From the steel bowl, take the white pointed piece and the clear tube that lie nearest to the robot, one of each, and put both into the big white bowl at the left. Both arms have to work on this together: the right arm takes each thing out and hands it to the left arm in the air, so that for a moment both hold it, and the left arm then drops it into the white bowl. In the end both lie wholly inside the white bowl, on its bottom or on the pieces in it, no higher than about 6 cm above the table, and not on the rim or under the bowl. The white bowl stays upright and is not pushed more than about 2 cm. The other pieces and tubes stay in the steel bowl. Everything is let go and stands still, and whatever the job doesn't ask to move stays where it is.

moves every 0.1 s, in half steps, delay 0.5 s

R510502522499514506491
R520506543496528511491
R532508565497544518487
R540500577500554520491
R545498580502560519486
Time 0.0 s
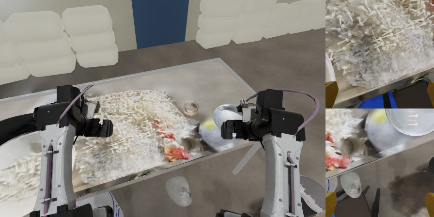C548 R577634341502588548600500496094 L440636344503590545600498498094

R547500581504564519490
R550508579504566519486
R552510579504568519491
R552516578503568517486
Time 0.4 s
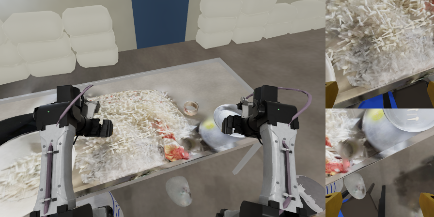C548 R579638348501591542599506484080 L440636344503590545600498498094

R552522579503568517490
R554530578503568515486
R556534576505568515491
R557542572503568515487
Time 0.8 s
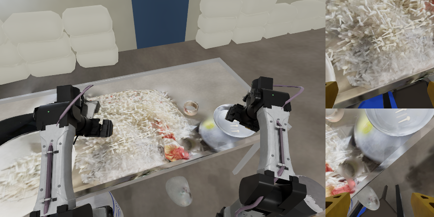C548 R586642361504592538589515457062 L440636344503590545600498498094

R557548572504570513490
R557556570504570513486
R556564568502570511490
R557574564502570511486
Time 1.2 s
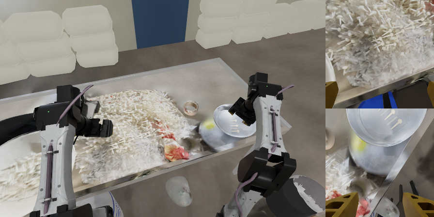C548 R592649373507594534570520431044 L440636344503590545600498498094

R557582562502570509490
R555592552498566508495
R552596545496564507500
R546590536497554506500
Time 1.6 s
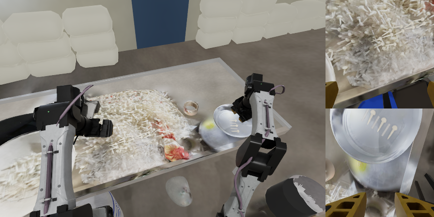C548 R599661385509595528543522413027 L440636344503590545600498498094

R539582528498546502500
R531564520498534500500
R526552515496526497500
R522538512498520498500
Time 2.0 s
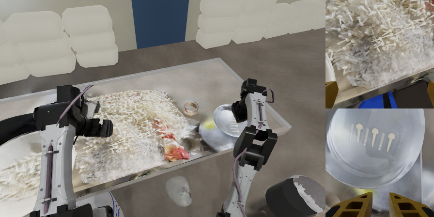C548 R606678393511597521513519403016 L440636344503590545600498498094

R521530508498514498500
R519516508501510496500
R519504508503508494500
R519496508503506494500
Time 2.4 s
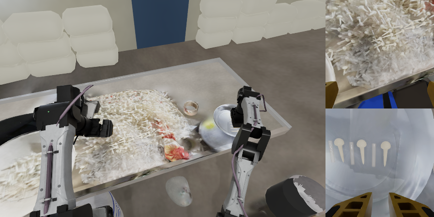C548 R609693396510599513493513401016 L440636344503590545600498498094

R519496508503506494500
R519496508503506494500
R517498505501506494500
R517498505501506496500
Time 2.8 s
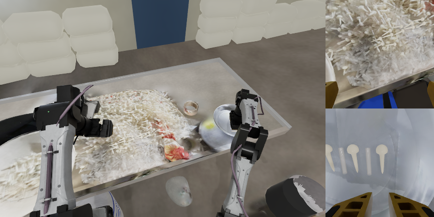C548 R609699396510599509488511401016 L440636344503590545600498498094

R518500503501504496500
R516500503501504496500
R516502501501504496500
R514502501501504496500
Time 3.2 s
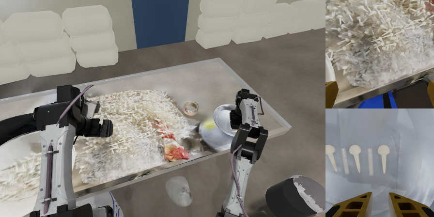C548 R610698397510599510488511401016 L440636344503590545600498498094

R515502499
R515502499
R515502499
R515502499
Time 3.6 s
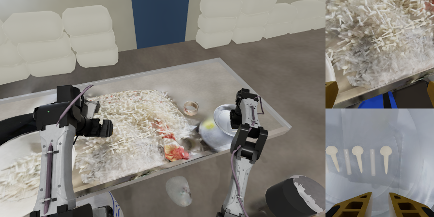C548 R610698397511599511488512401016 L440636344503590545600498498094

R515502499
R515502499
R515502499
R515502499
R512502500
R508502500
R506502501
R506502501
R504502501
R504502501
R512514502500506500500
R516524503502508500500
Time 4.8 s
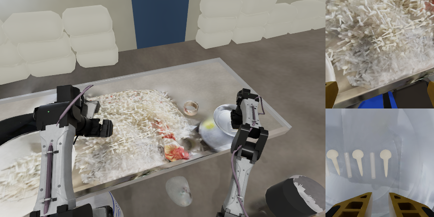C548 R611698397512599511487512402016 L440636344503590545600498498094

R518526503502510500500
R511532494495508503500
R505532495495506503500
R503534496495504503500
R501530496495504503500
R501530496495504503500
R503534494495504503500
R503530496495502503500
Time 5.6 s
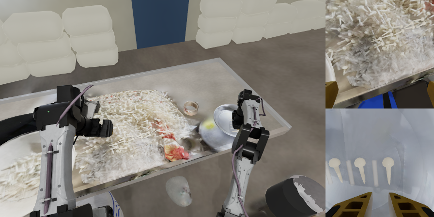C548 R614700398512599512484514402016 L440636344503590544600498498094

R501524496
R499520496
R498512498
R498510498
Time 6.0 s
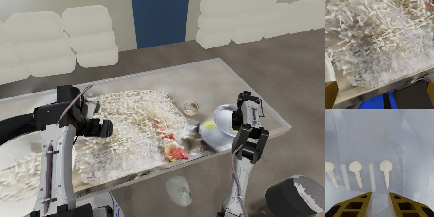C548 R614703398512599511483513402016 L440636344503590544600498498094

R500510498
R498510498
R498510498
R498510498
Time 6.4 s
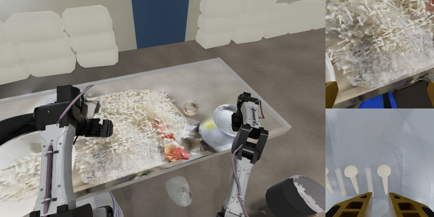C548 R614705397511599509482511402016 L440636344503590544600498498094

R498510498
R498510498
R498510498
R500510500
R500508500
R500506500
hold
R500496502
R500496502
R500496502
R500496502
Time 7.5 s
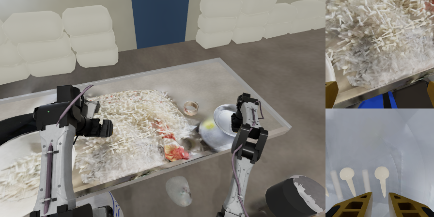C548 R614706397511599508482510402016 L440636344503590544600498498094

R500496502
R500496502
R500496502
R500496502
R500496502
R500496502
R500502502
R498508500498500502500
R498512500
R498516498
R498514500498500502500
R498510498
R498514498
R498518498496500501500
R499518496
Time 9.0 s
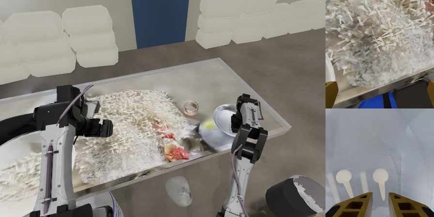C548 R614708397510599507482509402016 L440636344503590544600498498094

R497522495
R499518496496500501500
R500500500500500500500
hold
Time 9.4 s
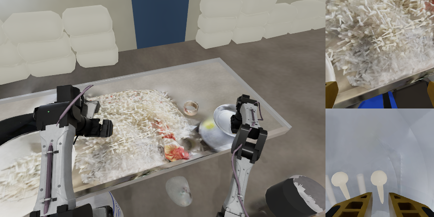C548 R614709396510599507481508402016 L440636344503590544600498498094

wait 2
R500502500500500500495
R500504498500500500495
R498504498500500500494
R498504498498500500495
R498504498498500500495
hold
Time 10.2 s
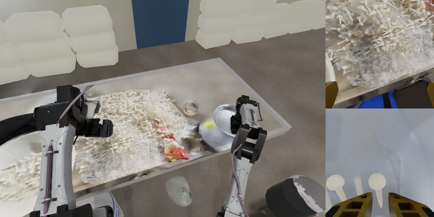C548 R614711396510599506481507402015 L440636344503590544600498498094

hold
hold
hold
R498502498498500500505
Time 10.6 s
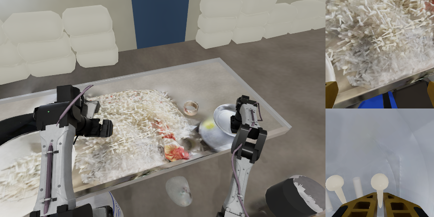C548 R614711396510599506481508402004 L440636344503590544600498498094

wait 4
R501478504504500499500
R502454511509500496500
R503420515518498493500
R504386521524498491500
R484348531534494490500 L511506506499504494495
R465320544545488488500 L522512512496506487495
R428322553551478492500 L535520519494510478492
R384340559550468496500 L540526522493512474494
R347376551545460501500 L551528522494514468492
R332400544540456504500 L557526523494516466494
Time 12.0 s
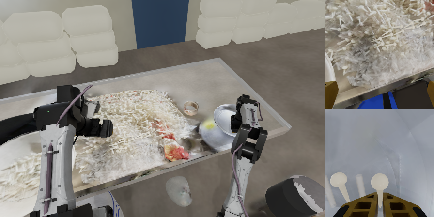C548 R614707397511599508481510402003 L440636344503590544600498498093

R328418527535452507500 L560524526493516464492
R329424517535452507500 L560522526493516464495
R326426503535450507500 L560522524493514462492
R324428494535450507500 L559520522493514462494
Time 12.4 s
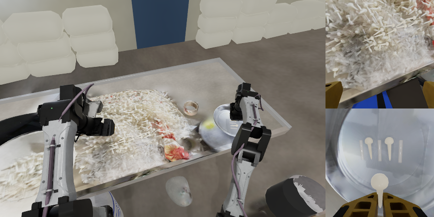C548 R605686406514593533490534407003 L443640347512590541599489495083

R323430477533448509500 L559520520491512462492
R325432468533448510500 L559520522489512461494
R330434452535448511500 L557520521489510461492
R332434442535448511500 L557518519490510459495
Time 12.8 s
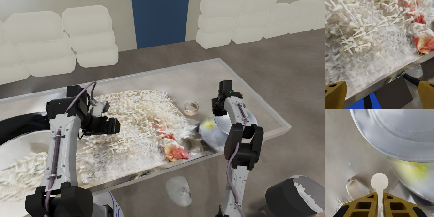C548 R578680412502586550508550414003 L450644350530589535595472489073

R335436425533446510500 L556516517490508459492
R339436417532446512500 L553514519488508459494
R348438405534446513500 L551514518487506461492
R354440394534446515500 L551516518485506460495
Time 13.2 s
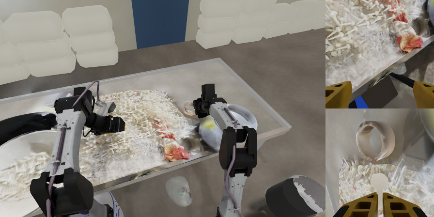C548 R550676411485578561525563426003 L458649354547584528588455487062

R364442382532446514500 L550514516485504460493
R372444373532446514500 L548514518485504460495
R391448372530448514500 L546514517485502460500
R403450373530452514500 L546514517485502460500
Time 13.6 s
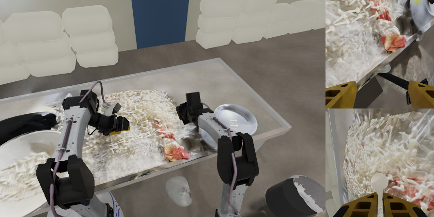C548 R524673401465567566537574444003 L464653356562576520579439487052

R421454383528456514500 L542512516483500460500
R434456389526460513500 L539512518483500460500
R450460402522464511500 L535510517485500464500
R458460412520468510500 L532508514486498467500
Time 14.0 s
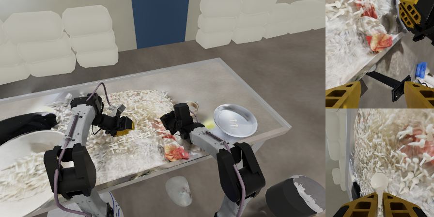C548 R502670384443554562542584466003 L470657359574566513567426491045

R468460426520474510500 L526506511489498471500
R472460433518476510500 L522504511491498474500
R483462452517482507500 L518500510494498480500
R488464467515486505500 L515498507496500487500
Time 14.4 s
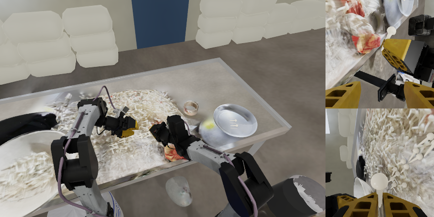C548 R490668367429544555542589482003 L475661361584553507553415499045

R492464478513490505500 L511496504498500491500
R494464478513490505500 L509496504499500494500
R492464478513490505500 L507498504499500494500
R494464478513490505500 L507498504499500494500
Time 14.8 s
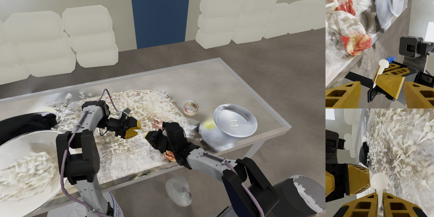C548 R485667358422540549540591490003 L478663363590544505543410504045

R494464480513490505500 L508498502499500494500
R494462480513490505500 L507498504499500494500
R494462480513490505500 L507498504499500494500
R494462480513490505500 L507498504499500494500
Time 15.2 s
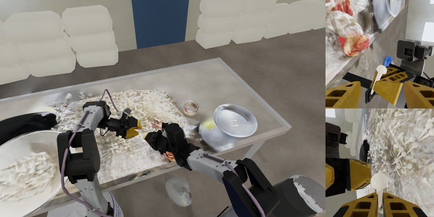C548 R485667357422539548540591491003 L478663363591542505541409505045

R494462480513492505500 L508498502499500494500
R494462480513492505500 L508498502499500494500
R494462480513492505500 L506500501
R494462480513492505500 L506500501
R494462480513492505500 L506502503
R495468485511492504500 L506502501
R498484491506494503500 L506502501
R499500494 L506502501
R499504496 L506500501
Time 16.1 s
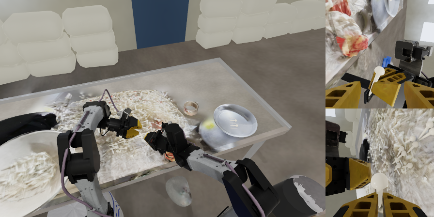C548 R485667356421539548540591492003 L479663363591541506540409505045

L504500501
L504500501
L504500501
L504500501
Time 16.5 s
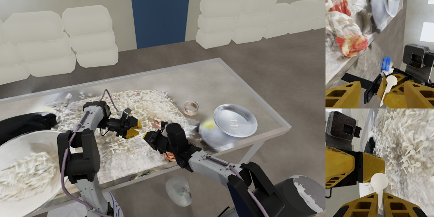C548 R484662355419535547538592498003 L479663363591540506540409505045

L504500501
L504502501
L504502501
hold
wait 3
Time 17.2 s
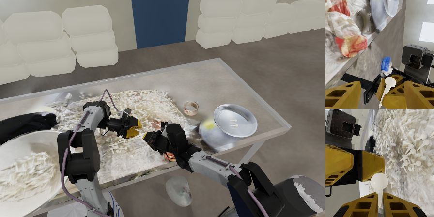C548 R484662354419534547538593498003 L479663363592540506540408505045

L513502494498504502500
L525504489500508502500
L531506486500512502500
L527504487500510502500
L520502490500508502500
L514502493500506502500
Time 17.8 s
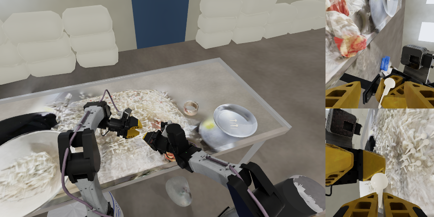C548 R484662354418534547538593498003 L480663363592539505539408505045

L512502492500506502500
L512502492500506502500
L514500493502506502500
L514500493502506502500
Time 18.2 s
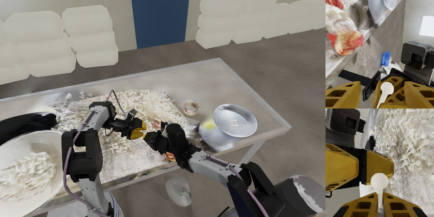C548 R484662354418534547538593498003 L485664361592539500539408503045

L509500496
L503500496
hold
hold
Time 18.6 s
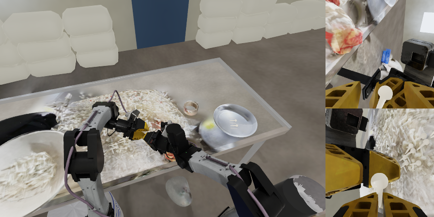C548 R484662354418534547538593498003 L487664360592539497539408503045

hold
L498500500502500502495
L498500500502500502495
L498500498502500502490
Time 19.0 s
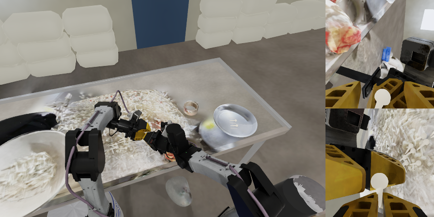C548 R484662354418534547538593498003 L489664360592539495539408502045

L498500498502500502490
L498498500502500502490
L498498500502500502490
L498498500502502502490
L498498500502500502490
L498498502504500503490
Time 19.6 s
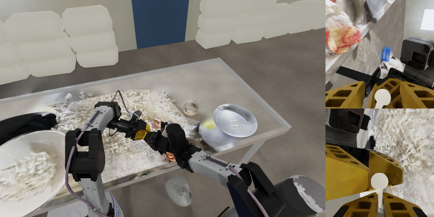C548 R484662354418534547538593498003 L489664359592539495539408502034

L498498502504502503492
L498498502502500502493
L498498502504500503495
L498498502504500503495
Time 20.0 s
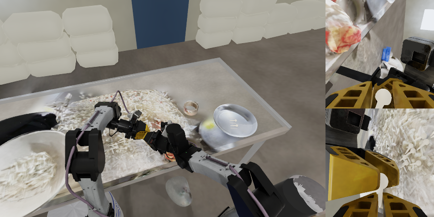C548 R484662354418534547538593498003 L489664359592539495539408502019

L498498502502500502505
hold
R500498502500500500514
R500500502500500500514
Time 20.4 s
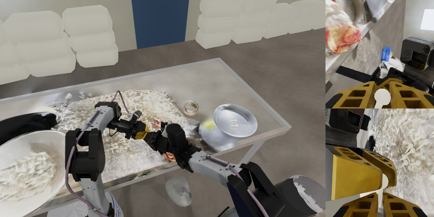C548 R484663354419535547538592498003 L489664359592539495539408502014

R500500500500500500509
R500498502
hold
hold
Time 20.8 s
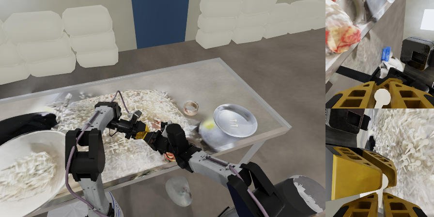C548 R484663354419535547538592498005 L489664359592539495539408502014

R523492509498506498500 L473490511506492503500
R544486515497510495500 L449482521509486504500
R561482543493520493500 L414480532516480511500
R570468571495530493500 L388480543524476521500
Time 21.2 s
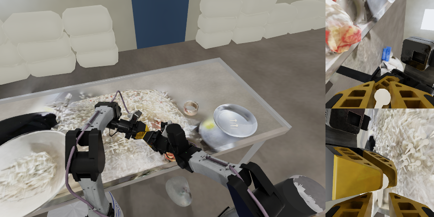C548 R484663354419535547538592498016 L489664359592539495540408502014

R573466604496538491500 L365488543532476533500
R575462627496544491500 L351496540532478543500
R590482642491550486500 L339496531530480553500
R604498645485554483500 L332496526530482557500
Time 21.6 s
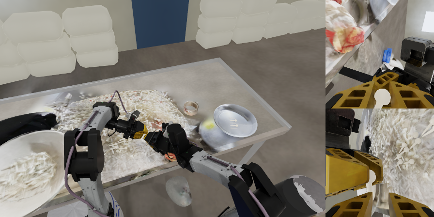C548 R487665355421540547541591493016 L485665361591541498541409503014

R619502640483558482500 L326498513525484560500
R630498636485560483500 L324500502519484561500
R643500624485560483500 L323500488512484562500
R651502615485560481500 L323500477506484560500
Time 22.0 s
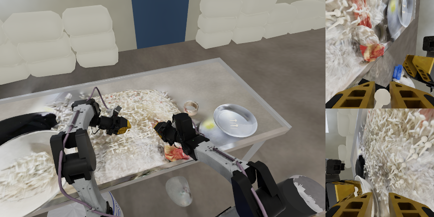C548 R499663369433548557545587479016 L463665368583553517554416502014

R660508601483560480500 L323498465501484559500
R663508591483560480500 L323496455497484556500
R672510577483558480500 L326496443491482555500
R677510565483558480500 L328498433488482553500
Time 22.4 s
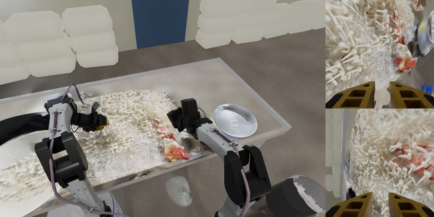C548 R515666387453561564546579459016 L439664371565569532573432501014

R682512548482558480500 L334496420484482552500
R684514536482558478500 L338494411482482549500
R684520520480556478500 L342502404478482549500
R686524508480554478500 L344510400477480546500
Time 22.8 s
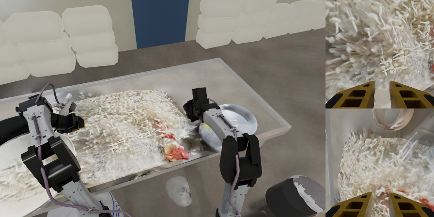C548 R542671405482574565539566435016 L407661366535584541590458511014

R680534495478552477500 L349534399473480544500
R676542484476550479500 L353552398472480539500
R654556473473546480500 L380594403472484529500
R636562470473540482500 L406632410470486519500
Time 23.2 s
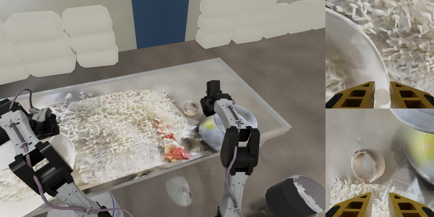C548 R570675411506583555526552418016 L382659354507592538595482525014

R603570471474532485500 L445650426474490509500
R580572475478526488500 L473648442479494504500
R553566480482518490500 L497628455484496499500
R536560485485514493500 L509610463488498498500
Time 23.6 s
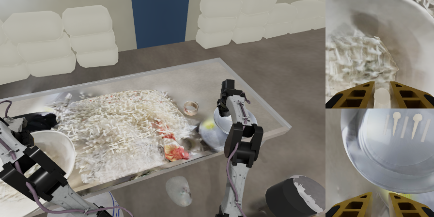C548 R597683409525589537509536407016 L357662340480593531592508538014

R527542489489512494500 L512584470490498498500
R522530490493510495500 L512566472493500496500
R522514494495510495500 L507542477492500498500
R522504494497510493500 L502528478494500499500
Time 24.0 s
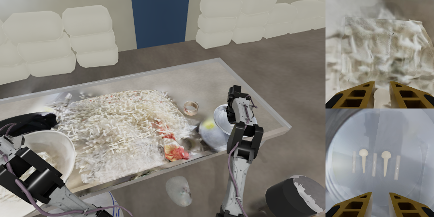C548 R611696405533592519498521402016 L347684331471593521589519542014

R521504496499510494500 L500520482494498499518
R521502496499510494500 L500516482494498499518
R522502494499510494500 L500516482494498499511
R521502496499510494500 L500516482
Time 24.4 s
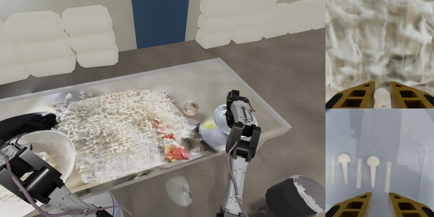C548 R612703403533594513497514401016 L349695329471594520589519541014

R521502496499510494500 L499516484
R521502496499510494500 L499516484
R521502496499508494500 L498492487
R522502494499508494500 L500468492
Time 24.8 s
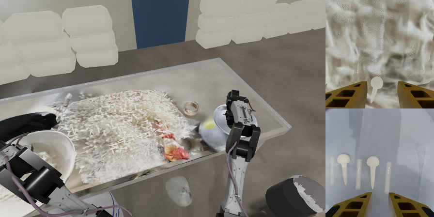C548 R612704403533594512497514401016 L349696329471594519589519541031

R517502495499508496500 L499430496
R515502495499508496500 L486392507501500506500
R513502496499506496500 L490362510504500511500
R513502494499506496500 L498344510506500513500
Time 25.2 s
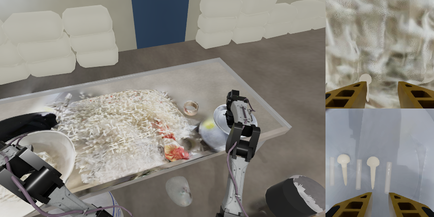C548 R612704403533594512497514401016 L350696328471594518589519541031

R513502496499506496500 L509342504505500515500
R513502496499506496500 L514342503507500518500
R513502496499506496500 L509384506507500518500
R511502496499506496500 L503426507507498516500
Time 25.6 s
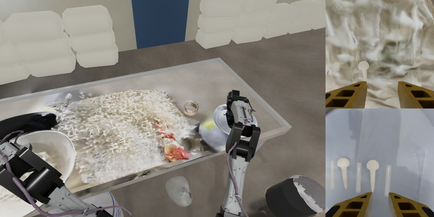C548 R613704403534593512496514401016 L352690327478596515590515541032

R511500496501506496500 L501458504504498511500
R509500496 L502468502502498509500
R509500496 L502468502502498509500
R509500496 L502468502503498507500
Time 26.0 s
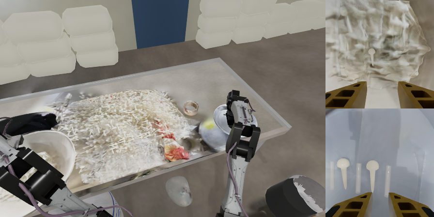C548 R613704403534593512495514401016 L354671327477596515590515541032

R509500496 L502468502503500507500
R509500496 L502468502504500509500
R509500496 L499468504504500509500
R509500496 L499468504504500509500
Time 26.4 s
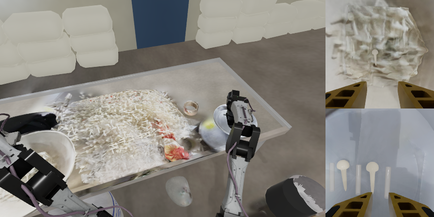C548 R614704403535593511495514401016 L354668327475596515590517541032

R509500496 L499468504504500509500
R509500496 L499468504504500509500
R507502495 L499468504504500509500
R505502497 L499468504504500509500
R501502496 L499468504504500509500
R499502496 L499472504503500507500
R499502496 L497482504
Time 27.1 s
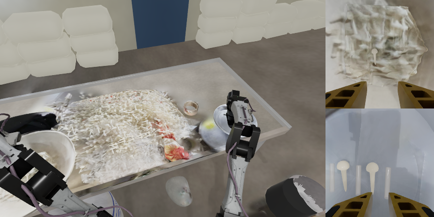C548 R614704403535593511494514401016 L354668327475596515590517541032

R499502496 L498494502
R499502496
R499502496
R499502496
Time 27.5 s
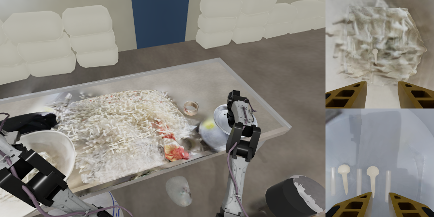C548 R615704403536592511493515401016 L354665327473595516589518541032

R499502496
hold
hold
hold
hold
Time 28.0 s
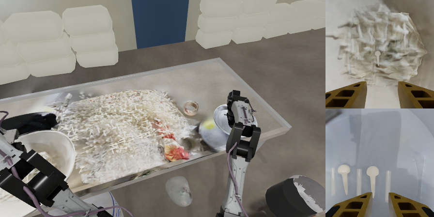C548 R615704403536592511493515401016 L354663327471594517589519541032

hold
R496500501499500504500
R491504502501500506500
R489508504501500506500
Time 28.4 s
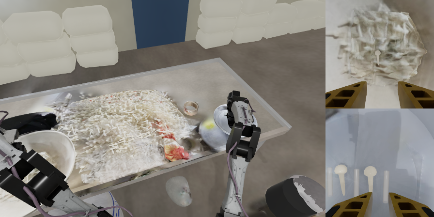C548 R615704402536593511493514401016 L354663327472594517589519541032

R489514506502500509500
R489512506502498509500
R491512506501498506500
R491512504501498506500
R493512505
R493510505
R493510505
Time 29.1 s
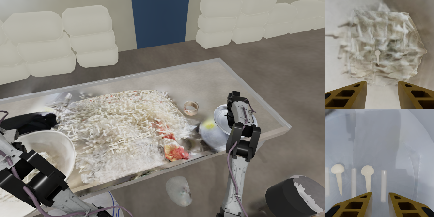C548 R614705402535593510492513401016 L354663327472594517589519541032

R493510505
R493510505
R493510505
R495510503
R495510503
R498508502
R498508500
R500508500
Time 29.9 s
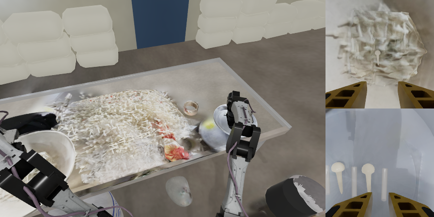C548 R614705402534593510492514401016 L354663327472594517589519541032

R500508500
R500508500
R500508500
R500508500
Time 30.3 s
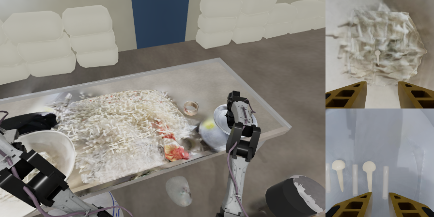C548 R613705402533594511493514401016 L354663327472594517589519541032

R500508500
R500508500
R500506500
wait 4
R500504500
R500510498498500500500
R499514496
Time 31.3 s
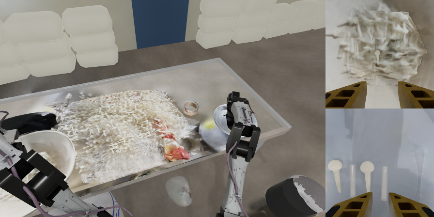C548 R613706402532594510493513401016 L354663327472594517589519541032

R498520491494500501500
R498522491491500502500
R498518491494500501500
R499514496
R500500500
R500500500
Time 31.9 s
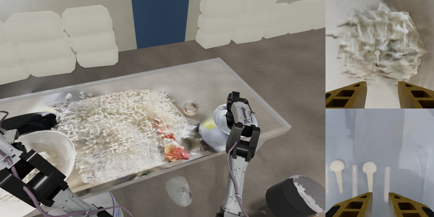C548 R613707403533594511493514401016 L354663327472594517589519541032

hold
hold
R498502498498500500495
R498502498498500500495
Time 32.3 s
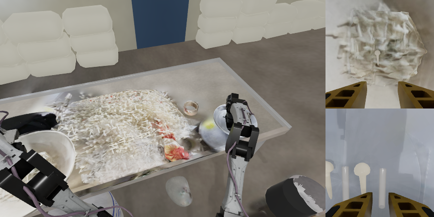C548 R613710402532594509492512401016 L354663327472594517589519541032

R498502498498500500493
R498502498500500500494
R500502498500500500495
R498502498498500500495
R499502496498500500495
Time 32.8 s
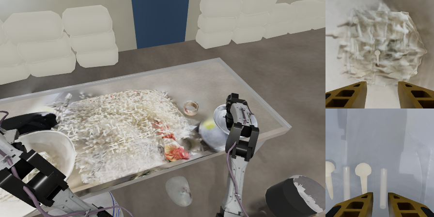C548 R613710402532594509492512401013 L354663327472594517589519541032

R499502496498500500495
R499502496498500500505
R499502496
R499502496
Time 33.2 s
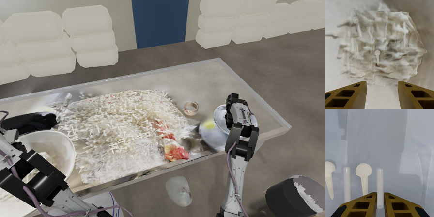C548 R613710403532594509492512401006 L354663327472594517589519541032

R499502496
hold
R499502496
R499502496
R499502496
hold
R499502496
hold
hold
R499502496
hold
R499502496
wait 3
R500478502504500499500
R501454506509500498500
R502420513515500497500
R500386518524498494500
R481348533536494495500 L517498516505504497500
R462316546545488497500 L532500533509508494500
R426318557553480502500 L553500551513512488500
R382340560551468508500 L570500561518514483500
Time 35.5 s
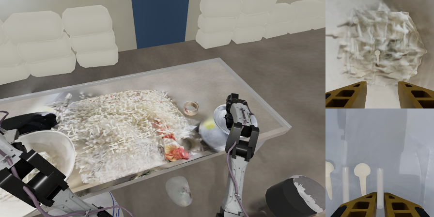C548 R613710402532594509492512401006 L354663327472594517589519541032

R343376553546458513500 L588500568521516478500
R326402545539452518500 L600498571521518474500
R323418530535450521500 L620494575523520468500
R322422522535448521500 L630488576525520466500
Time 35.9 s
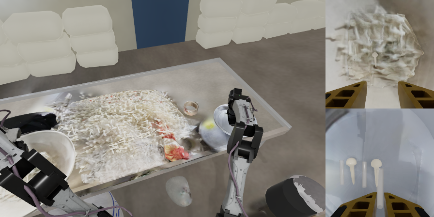C548 R612696404534592519494523403006 L356663330473595518590518539032

R321424508534446523500 L642486575526522462500
R317424497532446523500 L647482570526522460500
R318424483532444523500 L655480561523522456500
R318424474532444523500 L658480556521520453500
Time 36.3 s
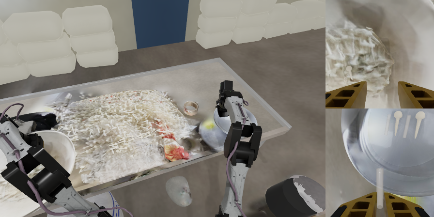C548 R590682412523587543509542410006 L368665342486595527595506530032

R321426459530442524500 L662480546518520451505
R325424447530442524500 L664480538514520448505
R330426432530440524500 L664478528509518445500
R334424422532440525500 L661476521507518444500
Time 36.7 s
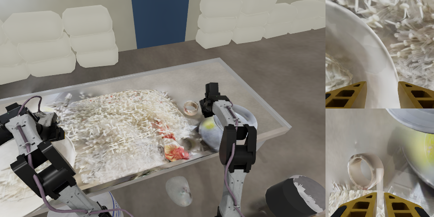C548 R563679413502582558525555421006 L388667355507593535598486517032

R340426409529440526500 L659478513503516444500
R344428400528438526500 L655480508499516443500
R357430388528438526500 L651482499493514442500
R365430380528438526500 L646482494487514440500
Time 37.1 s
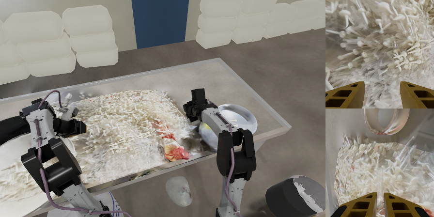C548 R537676406477574564538567436006 L412667364533587536593463504036

R382432377526442523500 L637488488483512442500
R393434379526444523500 L629494487479510443500
R412438389524450521500 L613498484476508446500
R425442394522452521500 L601496483475508450500
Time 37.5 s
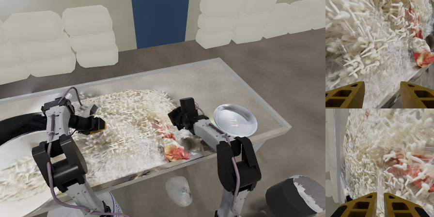C548 R513673392452563562545578456006 L436666368558576530581441494036

R439444408521458518500 L585494484476504457500
R449444419519462518500 L573494484479502461500
R457446430517468516500 L558494485480502468500
R463448438517472516500 L550496485481500470500
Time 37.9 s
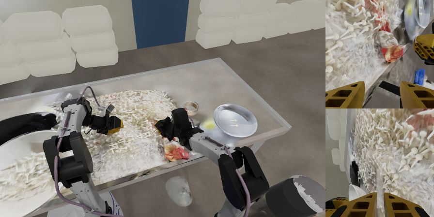C548 R496670374432552552546585475006 L458665367577562519564423492036

R472448456516478513500 L533498490486500477500
R479450471514484511500 L520496494491498484500
R483450482515488509500 L509496496494496489500
R485450485515488509500 L507498495496496489500
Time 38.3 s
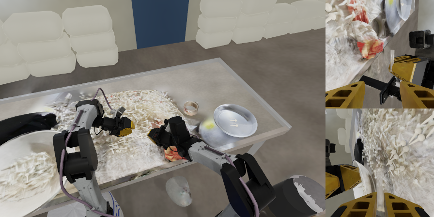C548 R488669361421545541543589486006 L471665365587549508549413498036

R484450487515488509500 L507498495496498491500
R484450487513490509500 L505498493496498491500
R484450487513490509500 L505498495496498491500
R484450487513490509500 L505498495498498491500
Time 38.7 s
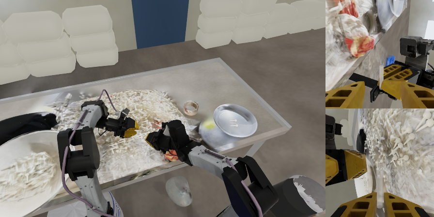C548 R486669356417542537542590490006 L475665364590543505543410502036

R484450487513490509500 L505498495498498491500
R484450487513490509500 L505498495498498491500
R486450487513490509500 L505498495498498491500
R487456491513492509500 L505498495498498491500
R491468496509494506500 L505498497497498493500
R492478498505494505500
R492480498506496503500
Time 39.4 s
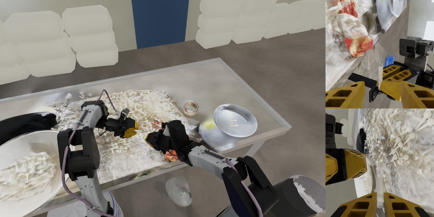C548 R486668355417542537542590491006 L476665364590543505543410503036

R492480498506496503500
R494480501506496503500
R494480501506496503500
R494480501506496503500
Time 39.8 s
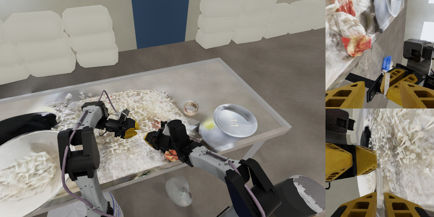C548 R485665354415539536540591495006 L476665364591540505540409505036

R494480501506498503500
R494480501506498503500
R494480501506498503500
R494480501506498503500
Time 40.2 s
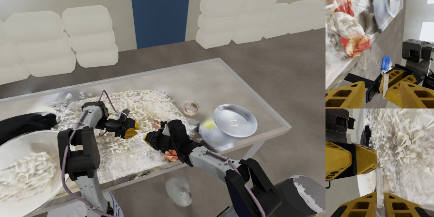C548 R485665354415539536540592495006 L476665364592540505539408505036

R496480501
R496480501
R496488501504498503500 L505504497498502500500
R498494500502498500500 L509510496496504501500
R498494500 L516514493496506501500
R498492500 L520518492493508503500
R498494500 L522518490493508503500
R498492500 L524518491493510503500
R498492500 L522518490495510503500
R498494500 L520516492497508504500
R498492500 L516514493497508504500
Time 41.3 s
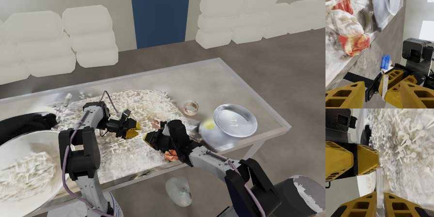C548 R485665354415539536540591496006 L478665363592539503539408505036

R498494500 L509512494497506504500
R498494500 L509512496497506504500
R498494500 L511512496499506504500
R498494500 L513510494499508504500
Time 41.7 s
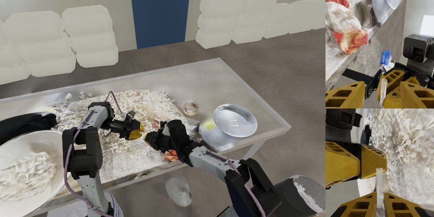C548 R485665354415539536540591496006 L482666361592539498539408505036

R498494500 L509510496499506504500
R498494500 L504512499
R498494502 L500512500
R498494502 L500512500
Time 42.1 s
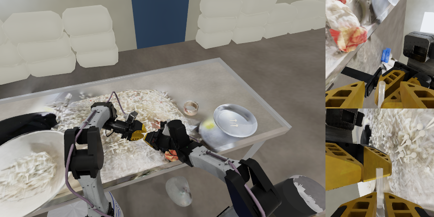C548 R485665354415539536540591496006 L485667360592539496539408504036

R498494502 L498510500
R498494502 L498510500
R500494502 L498510502
R500494502 L498510502
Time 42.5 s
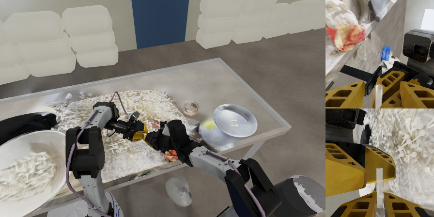C548 R485665354415539535540591496006 L486667360592539494540408504036

R498494502 L498510502
R500494502 L498510502
R500494502 L498512502
R500494502 L500510502
R498494502 L500506502
R498494502
R500494502
R498494502
R500494502
R500494502
R498494502
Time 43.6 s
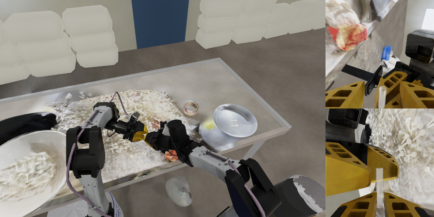C548 R485665354415539535540591496006 L486668359591540493540409504036

R498494502
R500494502
R500494502
R500494502
R498494502
R500494502
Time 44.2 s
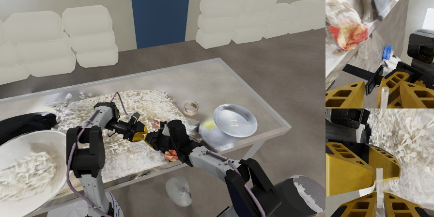C548 R485665354415539535540591496006 L486668359591541493541409505036

R500494502
R500494502
R500494502 L500500500500500500495
R500494502 L500500500500500500495
R500494502 L500500500500500500490
R498494502 L500500500500500500490
R498494502 L500500500500500500490
R500494502 L500500500500500500490
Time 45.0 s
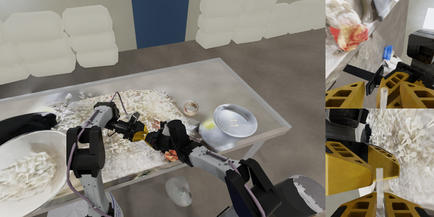C548 R485665354415539535540591496006 L486668360591541493541409504035

R500494502 L500500500500500500490
R500494502 L500500500500500500492
R500494502 L500500500500500500494
R497492504 L498500500500500500495
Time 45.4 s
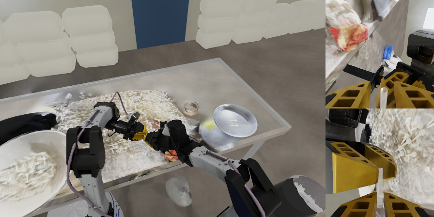C548 R485665354415539535540591496006 L486668360591541493541409504022

R497492504 L498500500498500500495
R497492504 L498500500498498500495
R498492502 L498502500498498500495
R498494502 L498502500496498499505
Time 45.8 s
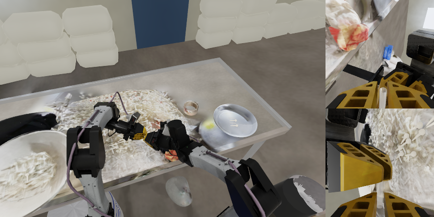C548 R485665353415539535540591496006 L486668360591541493541409503008

R497492504
R498492502502502500514
R497492504502502500511
R500494502502502500506
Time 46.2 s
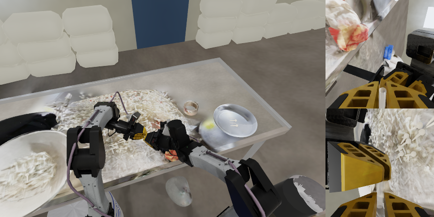C548 R485665353415539535540591496006 L486668360591541492541409502006

R500498502
hold
hold
R517490497 L474492507502492500500
R534480492 L450486515506484503500
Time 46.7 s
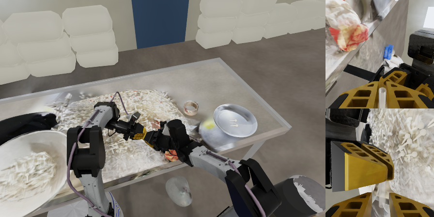C548 R484664354415539535540592496017 L486668360591541492541409502006

R556466485 L413486526514478513500
R571464479 L388486531522476523500
R572476475 L366488529529480538500
R565492470 L352488526533482549500
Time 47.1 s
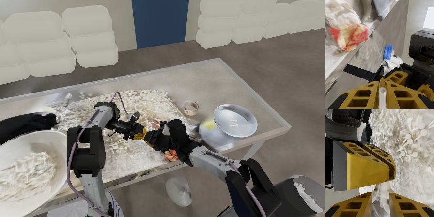C548 R484664353415539535540592497017 L486668360591541492541409503006

R549512471494496499500 L342488516535486560500
R540520475492496498500 L337488509532488565500
R524528482493496496500 L331484499527488569500
R514530489493498496500 L327482490523488570500
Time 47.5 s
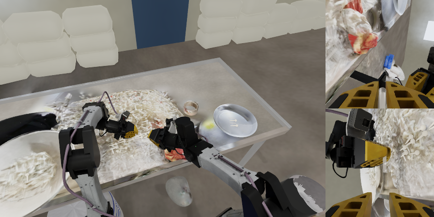C548 R492655351415537537539592498017 L472669364589546505545411508006

R509534494493500496500 L321478477517486571500
R509536496491500496500 L321474467514486572500
R511536496491502496500 L321466455508484573500
R511534496491502496500 L323458445504484572500
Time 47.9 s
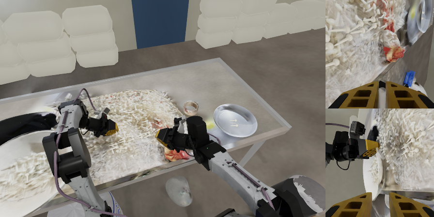C548 R499650347414536537538592500017 L447670368574565520565424505006

R511534496491502496500 L328452432501482569500
R511534496491502496500 L330448422497482569500
R509534498491502496500 L334454410491482567500
R509534498491502496500 L337458407487480567500
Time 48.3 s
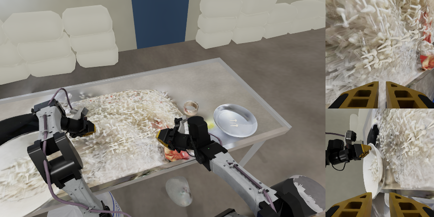C548 R500650347414536536538592501017 L419670365549582530584446511006

R509532498493502496500 L344482402484480562500
R509532498492502498500 L349500399480478559500
R509534498492502498500 L375544402478480549500
R509534498491502496500 L400584407475482536500
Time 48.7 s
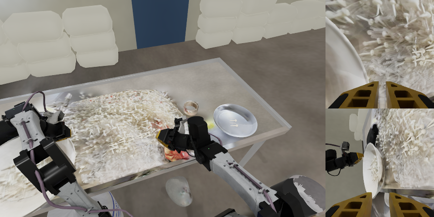C548 R500650347414536536539592501017 L392667355519593533593473523006

R509532498491502496500 L442606423477490524500
R509530498492502498500 L469610439480494517500
R508528500492502498500 L495602452484498509500
R508528500492502498500 L506588460489498506500
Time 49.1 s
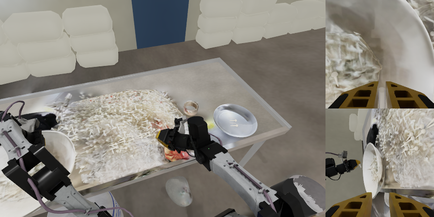C548 R500650347414536536539592500017 L366668343487595529593502536006

R508530500492502498500 L509566465491498504500
R508528500492502498500 L510552469491498502500
R508528500492502498500 L505528474493500503500
R508528500492502498500 L500512480493500503500
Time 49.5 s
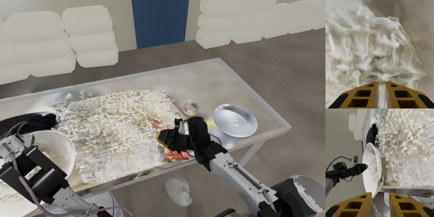C548 R500651346414536536539592500017 L356686335474594521590516541006

R508528500492502498500 L498504481493500503526
R508530500492502498500 L497502483493498503526
R508526500492502498500 L495502483495498503514
R504518499 L495502483495498503500
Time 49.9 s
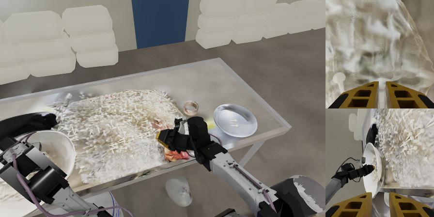C548 R500651346414536536539592500017 L358697332473594520589517541006

R504514501 L497502483495498503500
R504514501 L497502483493500503500
R504514501 L497480485493500503500
R502514500 L496456489495500503500
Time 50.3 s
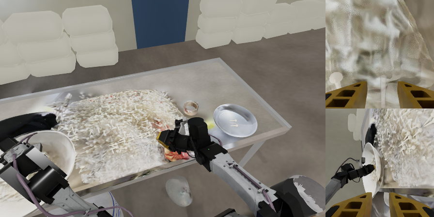C548 R500652346414537535539592499017 L358698332473594519589517541031

R502514500 L493418496496500507500
R502514500 L485384505500500512500
R502514500 L493356507501500515500
R502512500 L499334504502498519500
R502512500 L508332502506498522500
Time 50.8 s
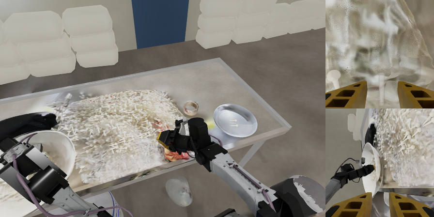C548 R501652346414537535539592498017 L359698331476595518590515541031

R502512500 L512342500506498520500
R502512500 L518370493505498517500
R502512500 L516390491503498515500
R502512500 L512424492501498515500
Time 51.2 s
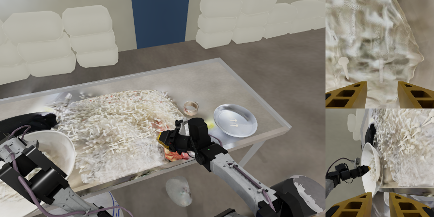C548 R501653346414537535539592498017 L361686330480597514590512541031

R502512500 L501444494503498515500
R502510500 L499460494502498513500
R500506500 L499462494502498513500
R500504502 L499462494502498513500
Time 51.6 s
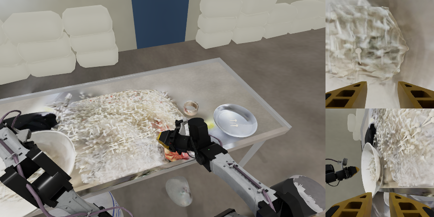C548 R501653346414537535539592498017 L364666330477596516590514541031

R500504502 L499464494502498513500
R500504502 L499464494502498513500
R500504502 L499464494502498513500
R500504500 L499464494502498513500
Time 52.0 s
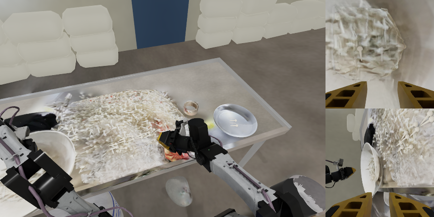C548 R501653346414538535539592497017 L365663330477596516590515541031

R500504500 L499464494502498513500
R498504500 L501468496502498511500
R500504502 L500478498501500506500
R500504502 L498490500
R500504502
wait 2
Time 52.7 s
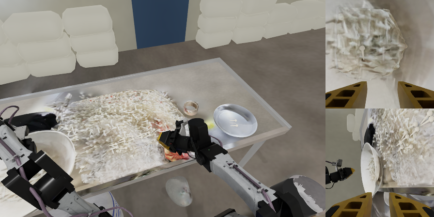C548 R501654346414538535539592497017 L365660330474595517589518541031

hold
hold
hold
hold
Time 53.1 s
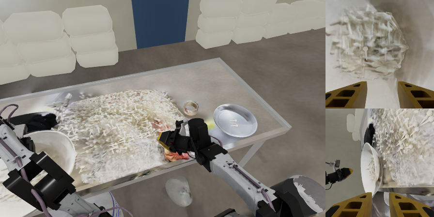C548 R501654346414538535539592497017 L365658330471594517589519542031

hold
hold
hold
hold
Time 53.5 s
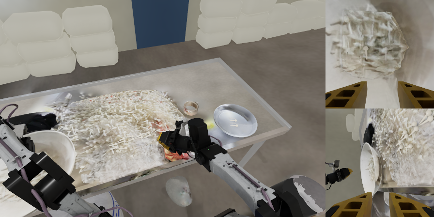C548 R501654346414538535540592496017 L365658330471594517589519542031

hold
hold
hold
hold
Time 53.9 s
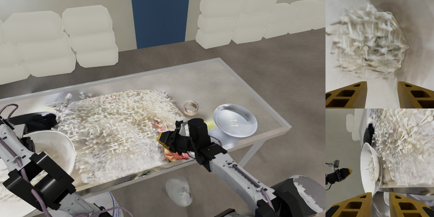C548 R501654346414538535540592496017 L365658330471594517589519542031

hold
hold
hold
hold
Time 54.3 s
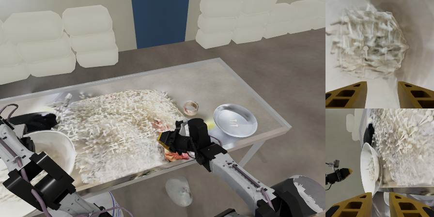C548 R501654346414538535540592496017 L365658330471594517589519542031

done
